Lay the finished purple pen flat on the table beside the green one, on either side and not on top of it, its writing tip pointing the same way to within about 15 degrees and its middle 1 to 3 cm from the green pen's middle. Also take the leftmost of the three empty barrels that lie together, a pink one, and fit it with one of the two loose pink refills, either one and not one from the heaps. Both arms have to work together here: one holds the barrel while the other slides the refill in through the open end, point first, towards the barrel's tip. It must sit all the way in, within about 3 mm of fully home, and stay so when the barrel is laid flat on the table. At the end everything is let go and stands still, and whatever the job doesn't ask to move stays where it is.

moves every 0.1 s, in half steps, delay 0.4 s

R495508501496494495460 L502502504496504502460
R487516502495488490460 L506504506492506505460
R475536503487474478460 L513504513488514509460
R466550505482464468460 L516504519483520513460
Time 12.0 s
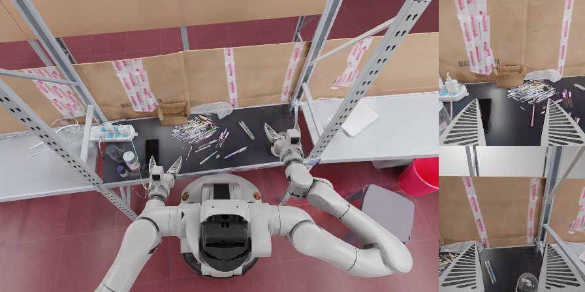C561 R570742408499534594600499501119e627731270 L442776388502536593600498499119e401724236

R456570506474452458460 L524506526475526518460
R445582506469444451479 L527506533470530522472
R440590510466436444500 L527500544469536528488e393500711
R434590512470430442500 L523500551463542534500e378404754
R459552510481458463500 L510494541473534528500e410394694
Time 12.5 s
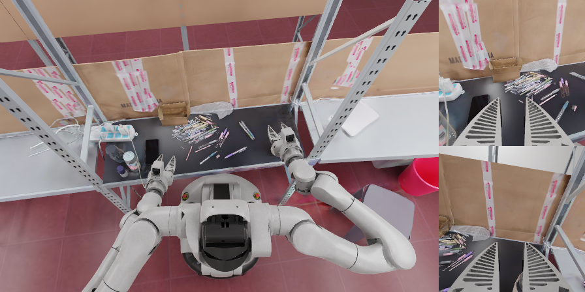C561 R564749409487544589596483523036e629727276 L444780390508548588599504489036e395726243

R466534517487456467500e494508632 L506492548470538533500e440334707
R471502529491470469500e470556683 L499492539483524525500
R448530536478444447500e453506747 L508502537477526523500e508358633
R414556541466414428500e419456807 L520512536468536522500
R406540539470416430500e423434792 L504496540479524523500
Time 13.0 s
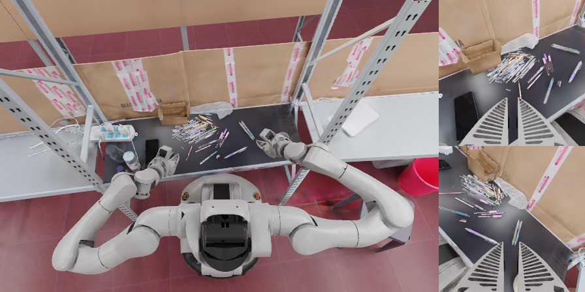C561 R552773408472573563564465569024e632717301 L450783395519570568592511462014e379722279

R381558538459390410500e382374840 L512482554474532527500e526518700
R374572538453370389500e339318868 L515474575463542534500e549434747
R370588533448352370500e289266889 L531472584452558541500e593350790
R385594531449342357500e250232884 L542466589445570548500e642280813
R410604529450334343500e210210869 L534462591438582560500e692234827
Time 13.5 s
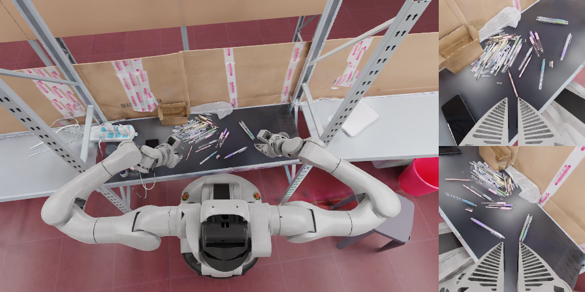C561 R550783409470579553555469578024e629726313 L453790398520585549582513444014e377702307

R451604531458338339500e200202835 L511460586438588572500e728204819
R497608536467342335500e192206795 L472458584439590585500e761180802
R561598546481360339500e215220741 L419454579448582597500e768164759
R622586565496380345500e246244687 L364450581458572603500e768158710
R665562586507406361500e287286630 L314444586472554604500e739176650
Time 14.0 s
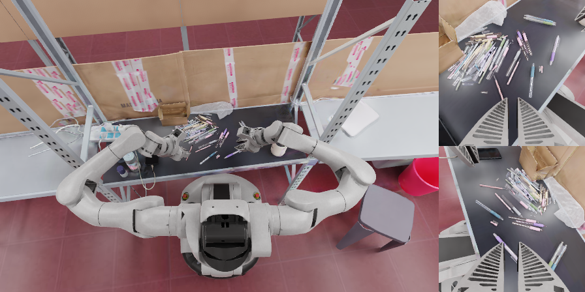C561 R523791410457586529525481595024e617728339 L467795403533588534576497435014e381706326

R670524601515434390500e340340578 L276434598486536599500e702208595
R613478592519464434500e405400533 L269424607500520589500e660256546
R520468545511488481500 L300414606509508566500e612318512
R496490507 L379418583512500538500e562390491
L473450544510500511500
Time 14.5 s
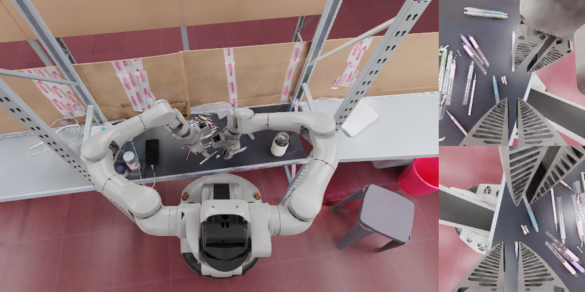C561 R518807407498600501462498592024e591704369 L487799401534594500547483413014e399692357

L502490508
hold
hold
hold
hold
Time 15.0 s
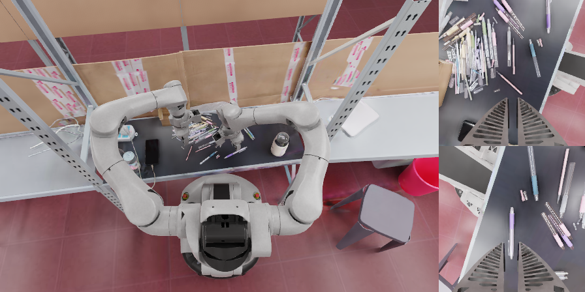C561 R526804416516598508452501588024e581693373 L460789414501600501544501410014e417665362

hold
R500512500
R498524499
R497542498
R496552495
R497552493
R499546495e492518502
R500532496e492508502
R496520495
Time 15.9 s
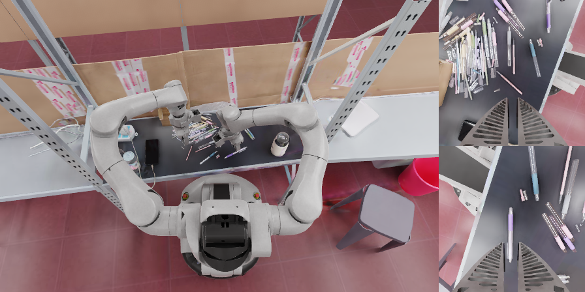C561 R526808416516598508452500588024e580695373 L460789414501600501544501410014e417665362

R496514495
R497514493
R497512493
R499510495
R500508496
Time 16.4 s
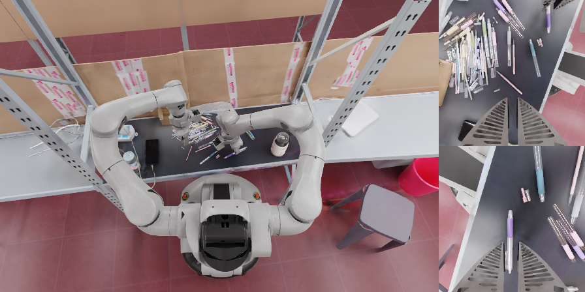C561 R526816416516598509452500588024e578699373 L460789414501600501544501410014e417665362

R499508497
R498506496
R498504496
R499502497
hold
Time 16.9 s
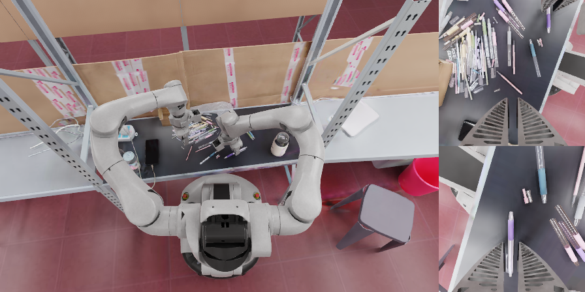C561 R525818416516598508452500588024e578700374 L460789414501600501544501410014e417665362

R499502497499502502483
R499502497499502502483
R499500497500500500494
hold
hold
hold
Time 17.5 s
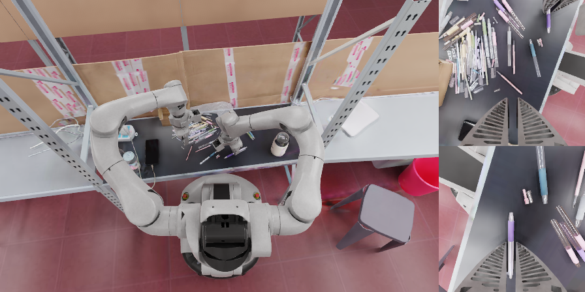C561 R525819416516598508452501588011e578701374 L460789414501600501544501410014e417665362

R498492499 L500502500
R498484499 L502504501
R501472505500494500500 L504512500
R502462513500486500500 L507518500e521486504
R511462532502464501500 L511524497e527482505
R517466545502444501500 L517516510
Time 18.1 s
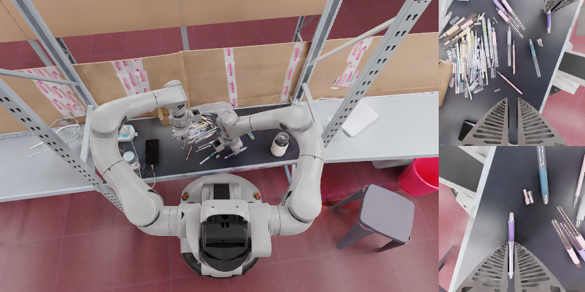C561 R525818415516598508452501588008e578700373 L460789414500600501544501410014e417665362

R522476556500424500500 L518520509
R525484567500410500500 L517530503
R527492568502408501500 L519534500e526502511
R521494546500436500500 L514522499e527490505
R521498543498438499500 L515514507
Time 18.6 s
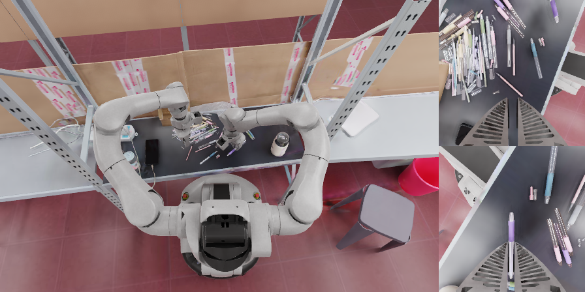C561 R527812421513598512427501569008e583694372 L461794414500600501544501410014e421664363

R516498535500452500500 L514508508
R523504535498440499500 L512520500
R523504551500420500500 L514528499e520504510
R529506545497422498500 L517532499e524506510
R520504533497436498500e466536514 L518526504
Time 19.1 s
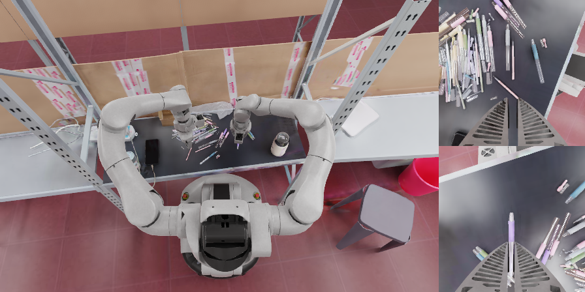C561 R531810435502598518401500512008e588692370 L463800415500600501544501410014e426664365

R509504520498462499500e479526508 L515522502
R506506506497482501500 L511522497
R501502503498492499500 L510516499
L510512499
L508508498
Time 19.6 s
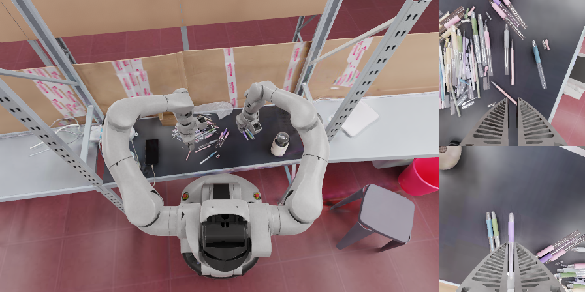C561 R535811445493598517411501455008e583697372 L466805415500600501544501410014e429666367

L507504500e509496501
L507502500e507494500
L508498502
L507498500
L507500500
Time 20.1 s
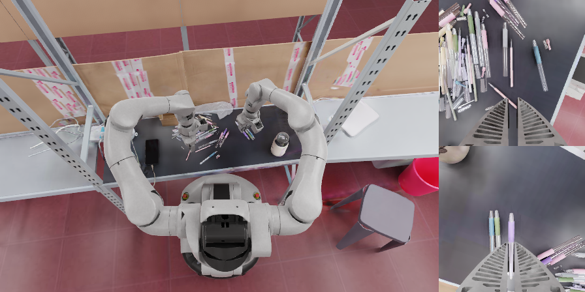C561 R535811446492599515414501450008e581698373 L466808415500600501544501410014e430668368

L504500500
hold
hold
hold
hold
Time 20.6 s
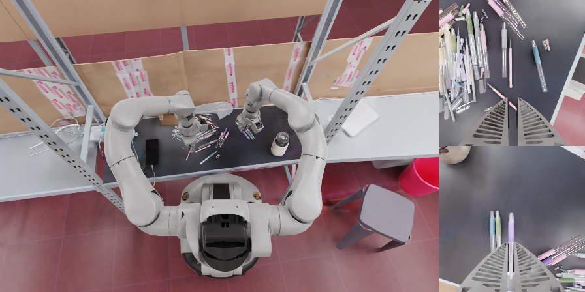C561 R536811446492599515414501450008e581698373 L467809415500600501544501410014e431668369

R502504501 L507508504
R503506502 L512514507
R503510502500498500500 L519528511
R505514503 L524536515
R505518503 L521536512
R506520501 L518534509
R504518500 L509526505
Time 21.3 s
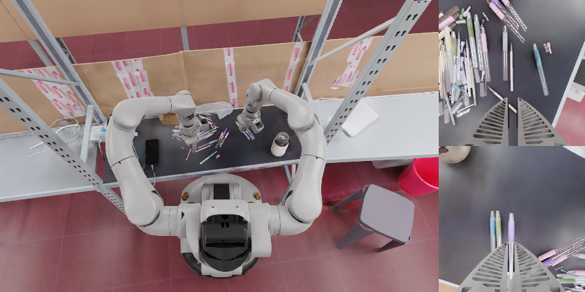C561 R536812446492599515414501449008e581699373 L468810416500600501544501410014e433669369

R503516502 L502518501
R503514502 L499512502
R504512500 L498512503
R504510500 L496510502
R503508502 L497508501
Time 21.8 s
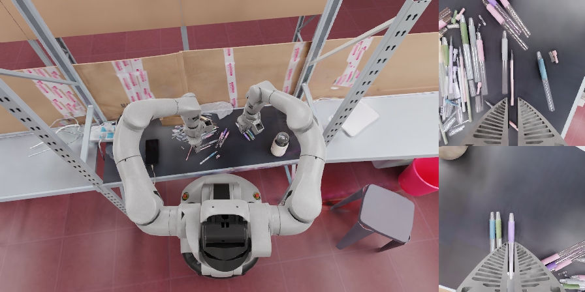C561 R536816446492599515414501449008e581701373 L473817418501600501544500410014e438674372

R503506502 L497508501
R502506501 L497508501
R504504500 L496506502
R504504500 L496506502
R504502500 L495504501
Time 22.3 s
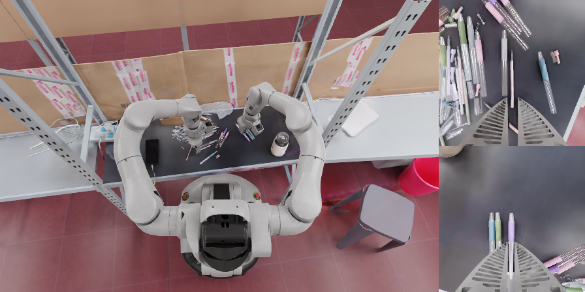C561 R536818446492599515414501449008e580702373 L473819419501600501544500410014e438675373

R504502500 L496504500
L496504500
L497504501
L497502501
L500500500
hold
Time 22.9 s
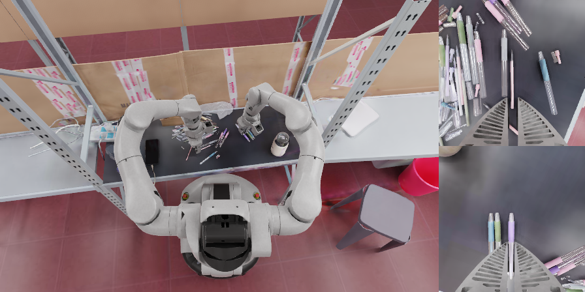C561 R536818446492599515414501449008e580702373 L473819419501600501544500410014e438676373

hold
hold
hold
L500502500
hold
L500504500
L498504499
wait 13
L498504499
L498504499
L498506499
L498506499
L499506497
L499506497
L498506499
L500506500
L499506497
L498506499
L500504500
L498506499
L499506497
L499506497
L498506499
L500506500
L500506500
R500500500500500500507 L498506499500500500495
R500500500500500500507 L499506497500500500495
R500500500500500500505 L499506497500500500495
L498500499500500500495
L498498499500500500495
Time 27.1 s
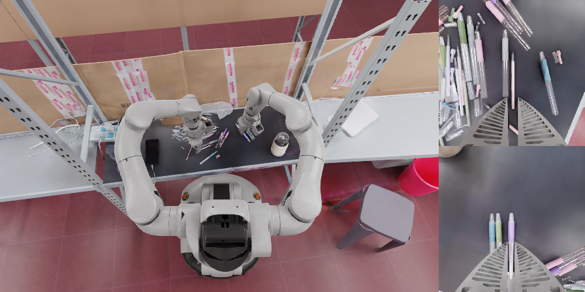C561 R537818446492599515414501449009e580702373 L473819419500600501544501410014e439676373

L498500499500500500496
hold
hold
L498500499500500500508
hold
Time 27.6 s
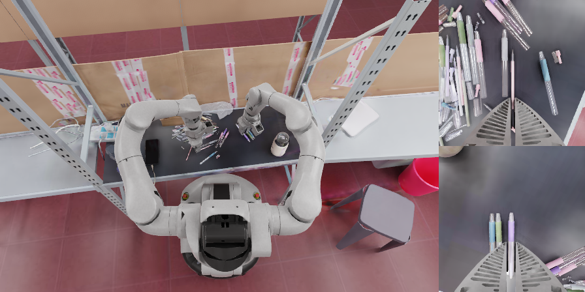C561 R537818446492599515414501449013e580702373 L473819419500600501544500410003e439676373

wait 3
L500502500
L500504500
R500492500 L502506501
R500484500 L501506503
R487470494498508499500 L500492500
R475460487497518501500 L500478500
R445460483499534502500 L497456505505506503500
R450474479498534499500 L498466503503506502500
R437476476496542500500 L496458507505510503500
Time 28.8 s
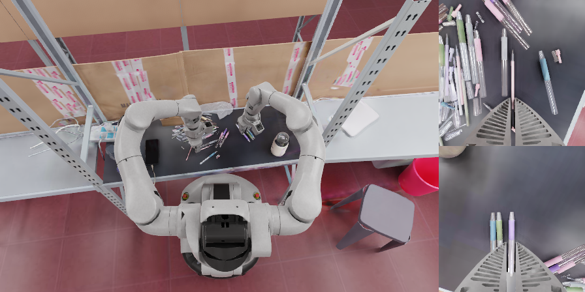C561 R537816446492599515414501450013e580701373 L473819419500600501544500410003e438676373

R449482480496534500500 L495472504503508502500
R424490470497550498500 L483452513517528510500
R393494456494576499500 L469432523530548520500
R389496451494576499500 L468418534543568526500
R436500475498538499500 L481450524527546517500
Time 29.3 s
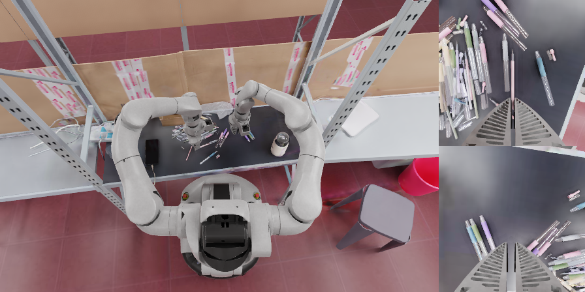C561 R525809441496599513402499478013e578699374 L472812419499600504539504408003e437670370

R478504489500508500500 L501480503507516504500
R495502497 L502494504e491502499
R497502498 Le492506502
R496502500
R496502500
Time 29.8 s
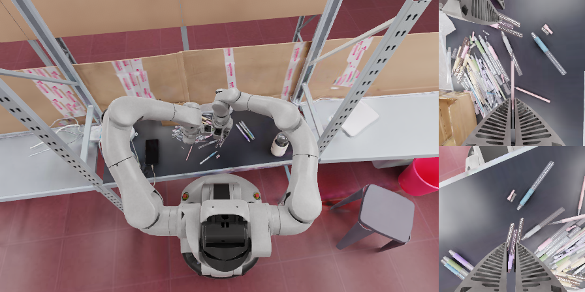C561 R507807434503599510403500525013e569698375 L465800424490596528502528404003e434658364

R496500500
hold
hold
hold
hold
L492488509510516506500
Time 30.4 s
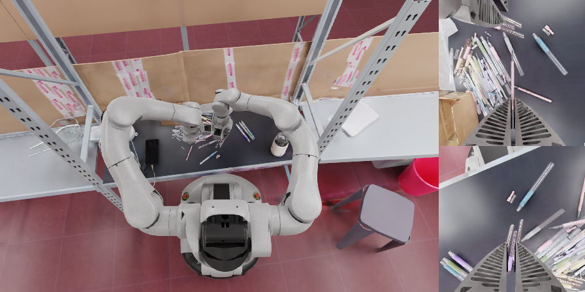C561 R507808433503599510403500525013e569698375 L465799425490595528502528404003e432658364

L482478517521532512500
L469460528536558522500
L464446536546576528500
R495500497498504499500e487488502 L471444529543574526500
R489500495498510499500e481486500 L477446526538566523500e483470471
R482496496500514500500 L491464515522538514500e487486483
R476498493500518500500 L501482503510514503500
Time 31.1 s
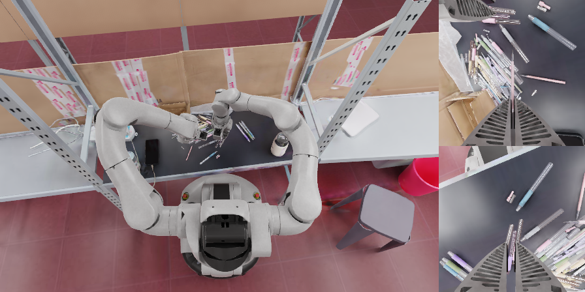C561 R507808433502599510403500525013e569698375 L459795430489587548469543415003e430654361

R482500491498516499500 L501490505504504500500
R482500491498512499500 L497496501
R491500495498506499500
R498500496e491490499
Re496490500
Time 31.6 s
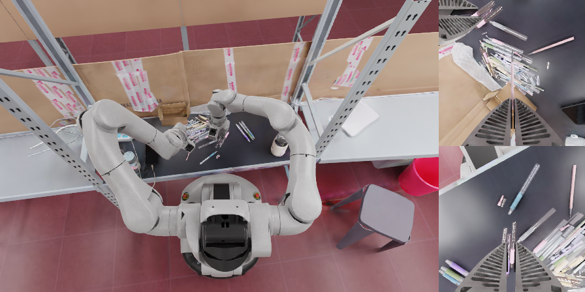C561 R503808432503600509406500535013e565697375 L455787434501574568435552444003e427649356

hold
hold
hold
hold
hold
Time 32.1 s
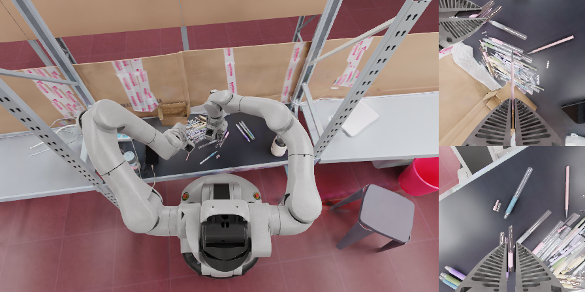C561 R501808431504600508408501538013e563696375 L455787434501573568435552444003e427649356

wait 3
R499508495
R497516489
R494528482
R493538477
R495538478
R497534482
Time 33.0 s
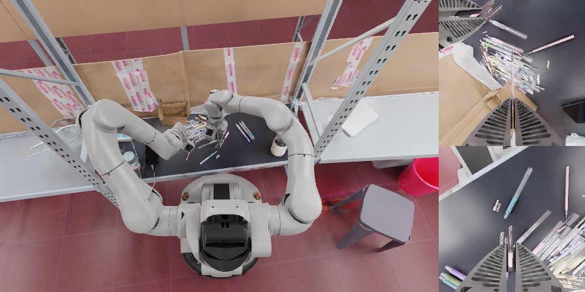C561 R501808431504600508408500538013e563696375 L455786434501573568435552445003e427649355

R499526490
R500522496
R500516500
R501514503e491500499
R501512503e493496500
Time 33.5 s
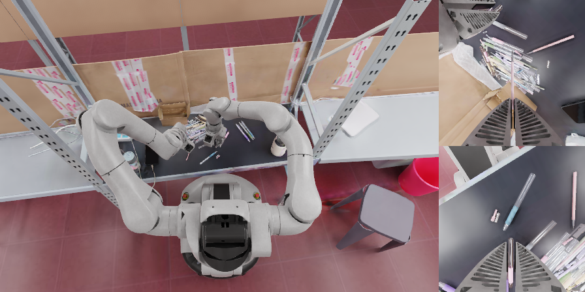C561 R499815426503600507408500538013e563698375 L455786434501573568435552445003e427649355

R497504501
R497502501
R500504500
R500504500
hold
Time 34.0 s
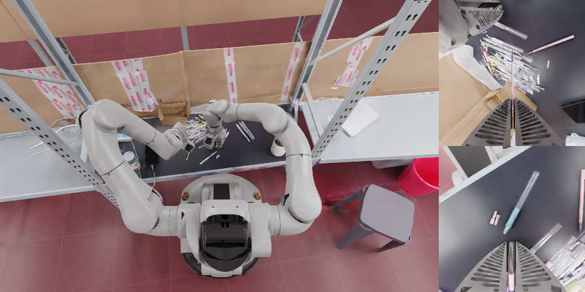C561 R499819426504600508408501538013e561699375 L455786434501573568435552445003e427649355

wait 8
R501500498
hold
R503500499
hold
hold
hold
hold
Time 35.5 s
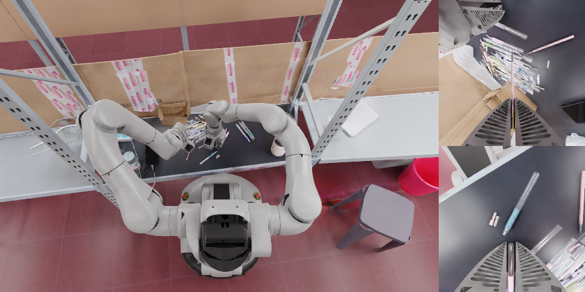C561 R499819426504600507407501538013e561699375 L455786434501573568435552445003e427649355

R502500501500500500493
R502500501500500500493
hold
hold
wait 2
R500494500
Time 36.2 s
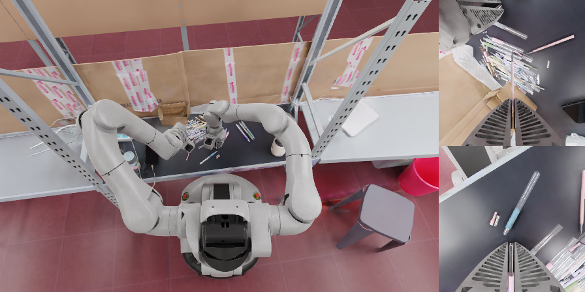C561 R500819426504600508408501538008e562699375 L455786434501573568435552445003e427649355

R500490500
R499484502
R498480499
R495468497499504502500 L505500503500504500500
R493458496496508502500 L511498505500506500500
R495454497491526506500 L523494509501512503500
R496454495488540512500 L530492516502518504500e505496499
R500466496482556517500 L540492519502524504500e507494497
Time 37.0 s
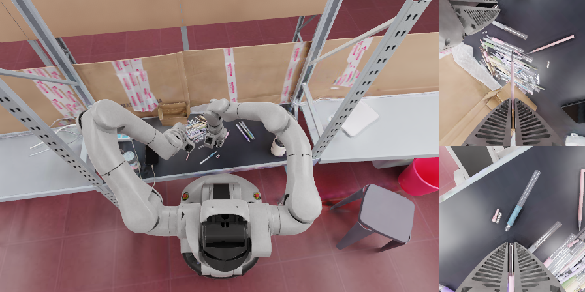C561 R500816426504600508408501538008e562697375 L455786434501573568435552445003e427649355

R501476494477566519500 L545490518501526503500
R504486493473578521500 L552488522501530505500
R505488489472586523500 L555486524501534505500
R506488490468592525500 L558486524501536505500e511492497
R506488487467594527500 L562484526502536504500e505498499
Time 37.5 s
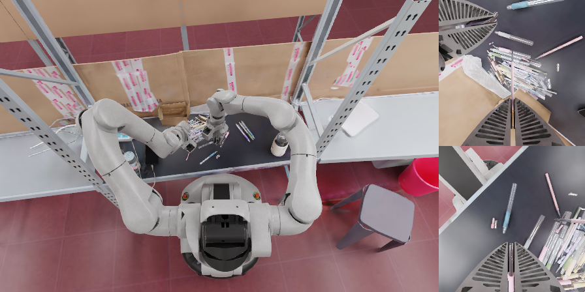C561 R500807424495600497424499565008e567695375 L463785436511573568427552456003e429647355

R507490488466596526500 L557488525502534504500
R513490487466596526500 L557488525501534505500
R514492488467592524500 L556492520501532505500
R517494484468588522500 L552494518502530504500e494514510
R515496483470578519500e580570446 L547500507502526504500e481518512
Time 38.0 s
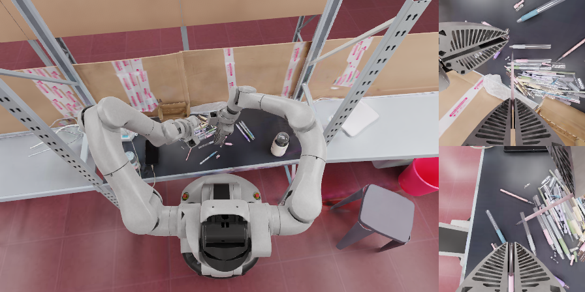C561 R499803422465593486491512599008e581700372 L479782441529573563415550482003e433645354

R517500484472570518500e574570440 L533504504501518503500
R518512478475556515500 L525508497499512502500
R512508484481546512500 L520506494500510500500
R502496497490528508500 L513506494e476514504
R501498498494514506500 L505506496e467514504
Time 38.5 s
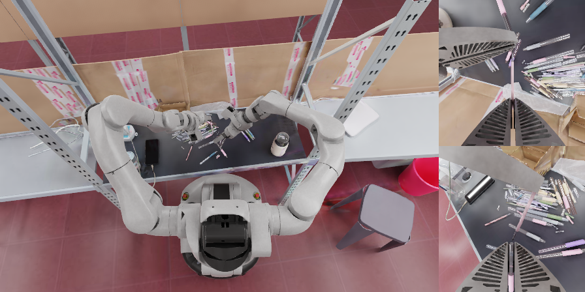C561 R499798420440580501555540573008e601710363 L492780445542573554412547506003e434647356

R497496501498506503500 L498506499
R496496500 L499504497
R496496500
R496496500
R496496500
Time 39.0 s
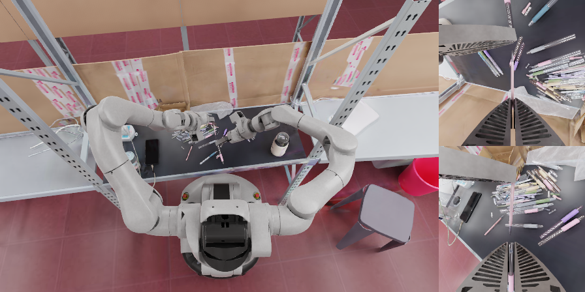C561 R501799417436576510569552550008e610717354 L496781443545573552412546511003e431649357

R497496498
hold
hold
hold
hold
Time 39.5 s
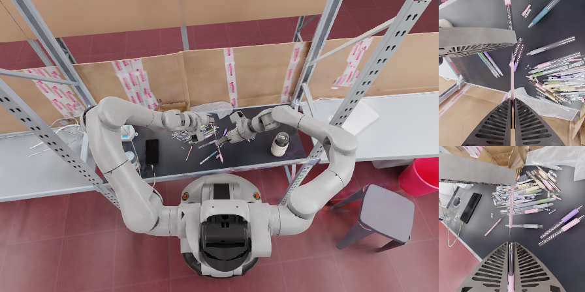C561 R501799417436576510569552550008e611717354 L496782443545573552412546511003e430649357

L499502497
L499504497
L498506492
L498508487502498501500e474512501
L500512484e468516502
L501512482
L500512484
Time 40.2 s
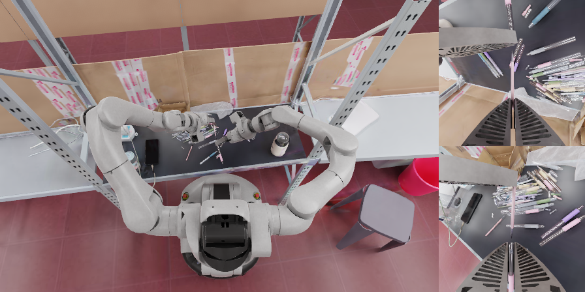C561 R501799417435576510569552550008e611717354 L496782443545573552412546511003e430650357

L499512486
L497512486e478514501
L497510489e472516499
L499506495
L499504495
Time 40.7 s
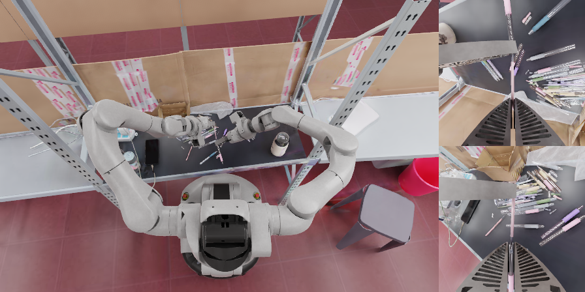C561 R501799417435576510569552550008e611717354 L497784439544572553412546511003e426652357

L499502497
Le491504499
Le491504499
hold
hold
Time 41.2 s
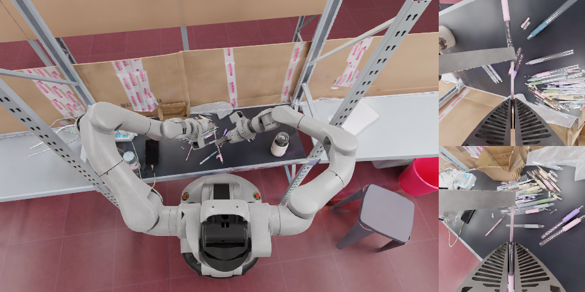C561 R501799417435576510569553550008e611717354 L496786437544573553412546511003e423654358

hold
L499502497
L499502495
L500504493
L500504493e481512500
L499504495e477516500
L500506493
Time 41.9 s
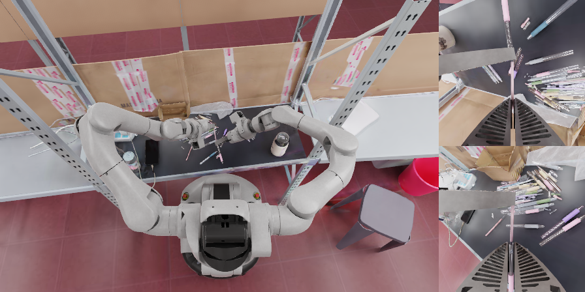C561 R501799417435576510569553550008e611717354 L496786437544573553412546511003e421655358

L498510487497496498500
L498512487496494495500
L498514485494492494500
L499514483494490494500e472524499
L500514481494492494500e471526501
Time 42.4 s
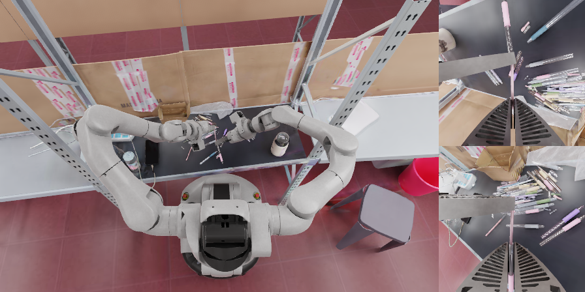C561 R501799417435576510569553550008e611717354 L497787435544573553412546510003e418657358

L500514481497492493500
L503512483499494495500
L503512483498494496500
L503512483
L504512482e487518502
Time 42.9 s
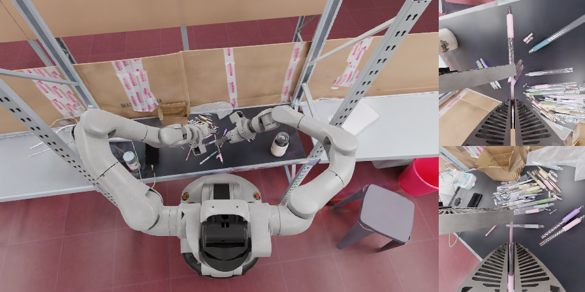C561 R501799417435576510569553550008e611717354 L497790431544573552414550503003e414661358

L505510480e486518501
L505510480
L504506486
L503504490
L500502496
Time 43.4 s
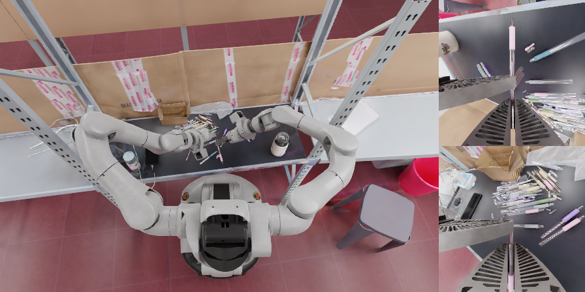C561 R501799417435576510569552550008e611717354 L498793427544573553414552500003e413664359

hold
hold
hold
L500500500500500500514
L500500500500500500513
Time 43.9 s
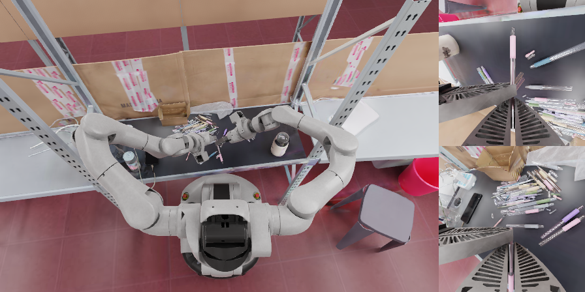C561 R501799417435576510569552550008e611717354 L498794424544573553415552500003e412666359

L500500500500500500509
hold
hold
hold
hold
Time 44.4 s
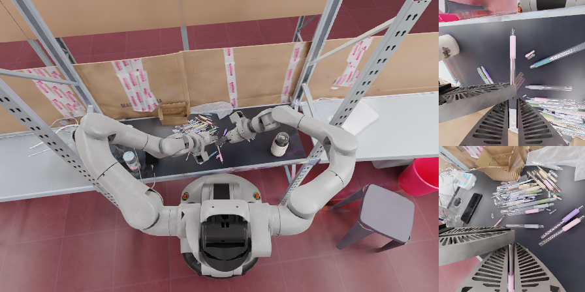C561 R501799417435576510569552550008e611717354 L498794424544573553415552500015e412666359

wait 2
L495492497
L489482495
R502502501501498498500 L482466491
R502502501500496496500 L476458490500498500500
R509502501503482483500 L469458493501492498500e452492457
R514504499506468471500 L465464495501484498500e449506460
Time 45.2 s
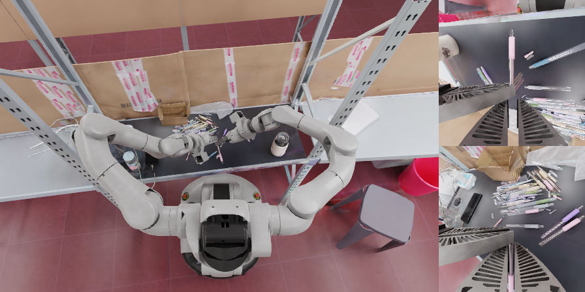C561 R501799417435576510569552550008e610717354 L498794423544573553415552499016e411665358

R519510500507454458500 L460482497501476498500
R523518497510446450500 L458490500501472498500
R523524497511442443500 L453496500501470498500
R521530496512440442500 L450500498498468499500e481530500
R516532496509444447500 L448502497498466499500e485534505
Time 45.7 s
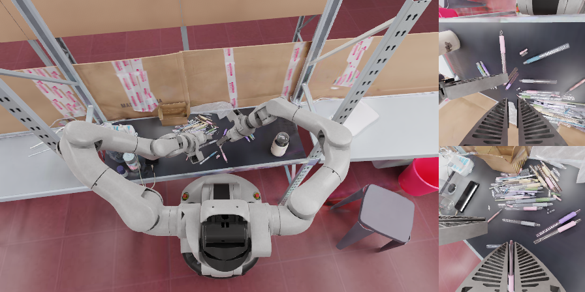C561 R504800417446584503568541561008e603713361 L490787421540573556415552493016e403663350

R514534497509448451500 L451502496499466497500
R509530501507462465500e403464509 L456504495498472499500
R502526501505472477500e428470503 L463502496500476500500
R495514509505486489500 L473502495500482500500
R494510506503494495500 L483504494498488499500
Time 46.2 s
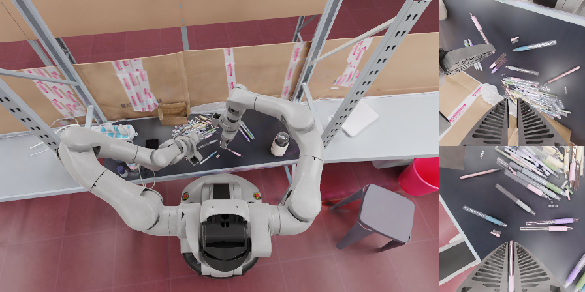C561 R512808417491599495542509590008e574702374 L477785421523572565420552470016e399668350

R501508503 L492504498
R503506502 L497502498
R505502503e500492500
R503502502e500490500
hold
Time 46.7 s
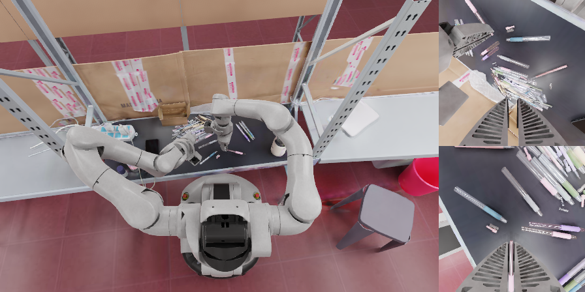C561 R512813417506600497527501596008e560698375 L470785420513572568426553458016e401672353

R500498504
hold
hold
hold
hold
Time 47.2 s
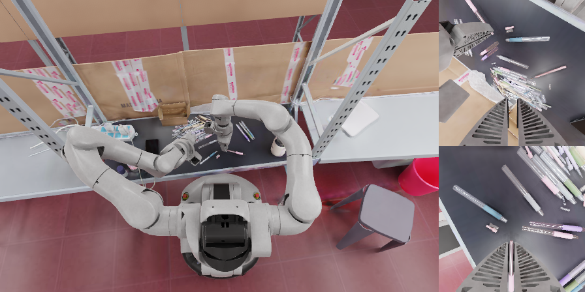C561 R513814417507600497527501596008e560698375 L470786420513573568427553457016e401672353

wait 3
R501506498
R501512498
R501516498
R500520496
R499518497e496494500
R499514497e496488500
R495504504
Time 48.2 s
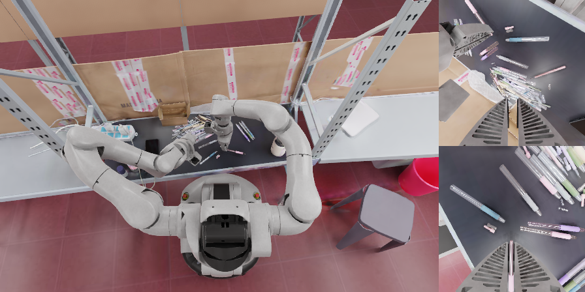C561 R513815418507600498527500596008e559698375 L470786420513573567427553457016e401672353

R496504502
R500506500
R499506497
R500506496e498490499
R499506497e498488499
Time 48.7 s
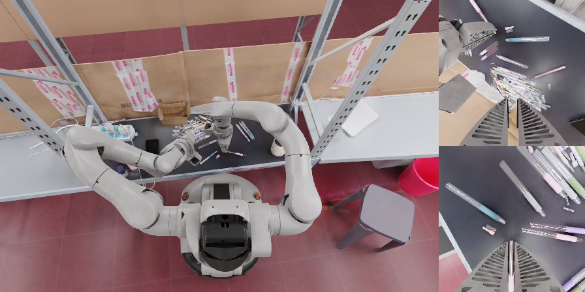C561 R513818417507600497527501596008e558698375 L470786420513573567427553457016e401672353

R496498502
R497500501
hold
hold
R500500500500500500513
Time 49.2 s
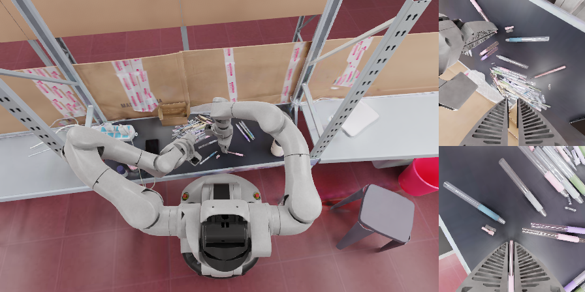C561 R513819417507600497527501596008e558697375 L470786420513573567427553457016e401672353

R500500500500500500513
R500500500500500500510
hold
hold
hold
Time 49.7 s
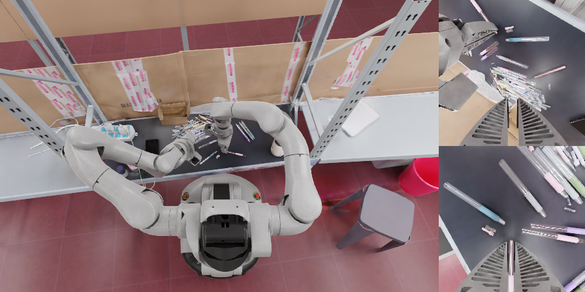C561 R513819417507600497527501596014e558697375 L470786420513573567427553457016e401672353

hold
R500488500
R500476500
R503456499
R504440498
R514430497
R524430496
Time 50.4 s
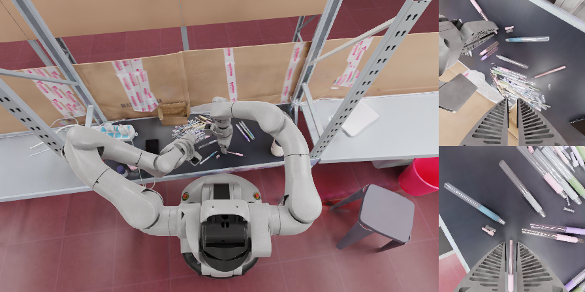C561 R513818417507600498527500596019e558696375 L470786420513573567427553457016e401672353

R525444497
R520456498
R509476496e511468493
R503490499e503480495
R499496502
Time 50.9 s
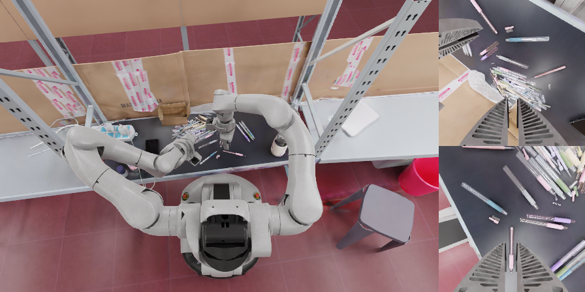C561 R516805416507600498527500596019e561686374 L470786420513573567427553457016e401672353

hold
hold
hold
hold
hold
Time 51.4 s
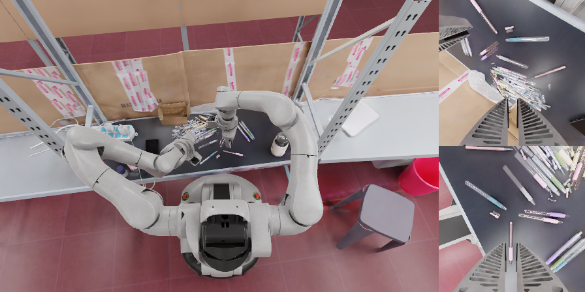C561 R518800416507600498527500596019e563681373 L470786420513573567427553457016e401672353

hold
hold
hold
hold
hold
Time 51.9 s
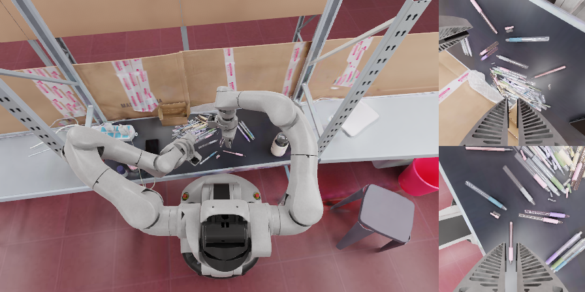C561 R518800416507600498527500596019e563681373 L470786420513573567427553457016e401672353

hold
hold
hold
hold
hold
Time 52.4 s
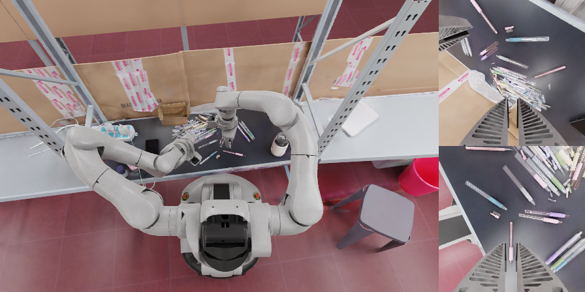C561 R518800416507600498527500596019e563681373 L470786420513573567427553457016e401672353

done
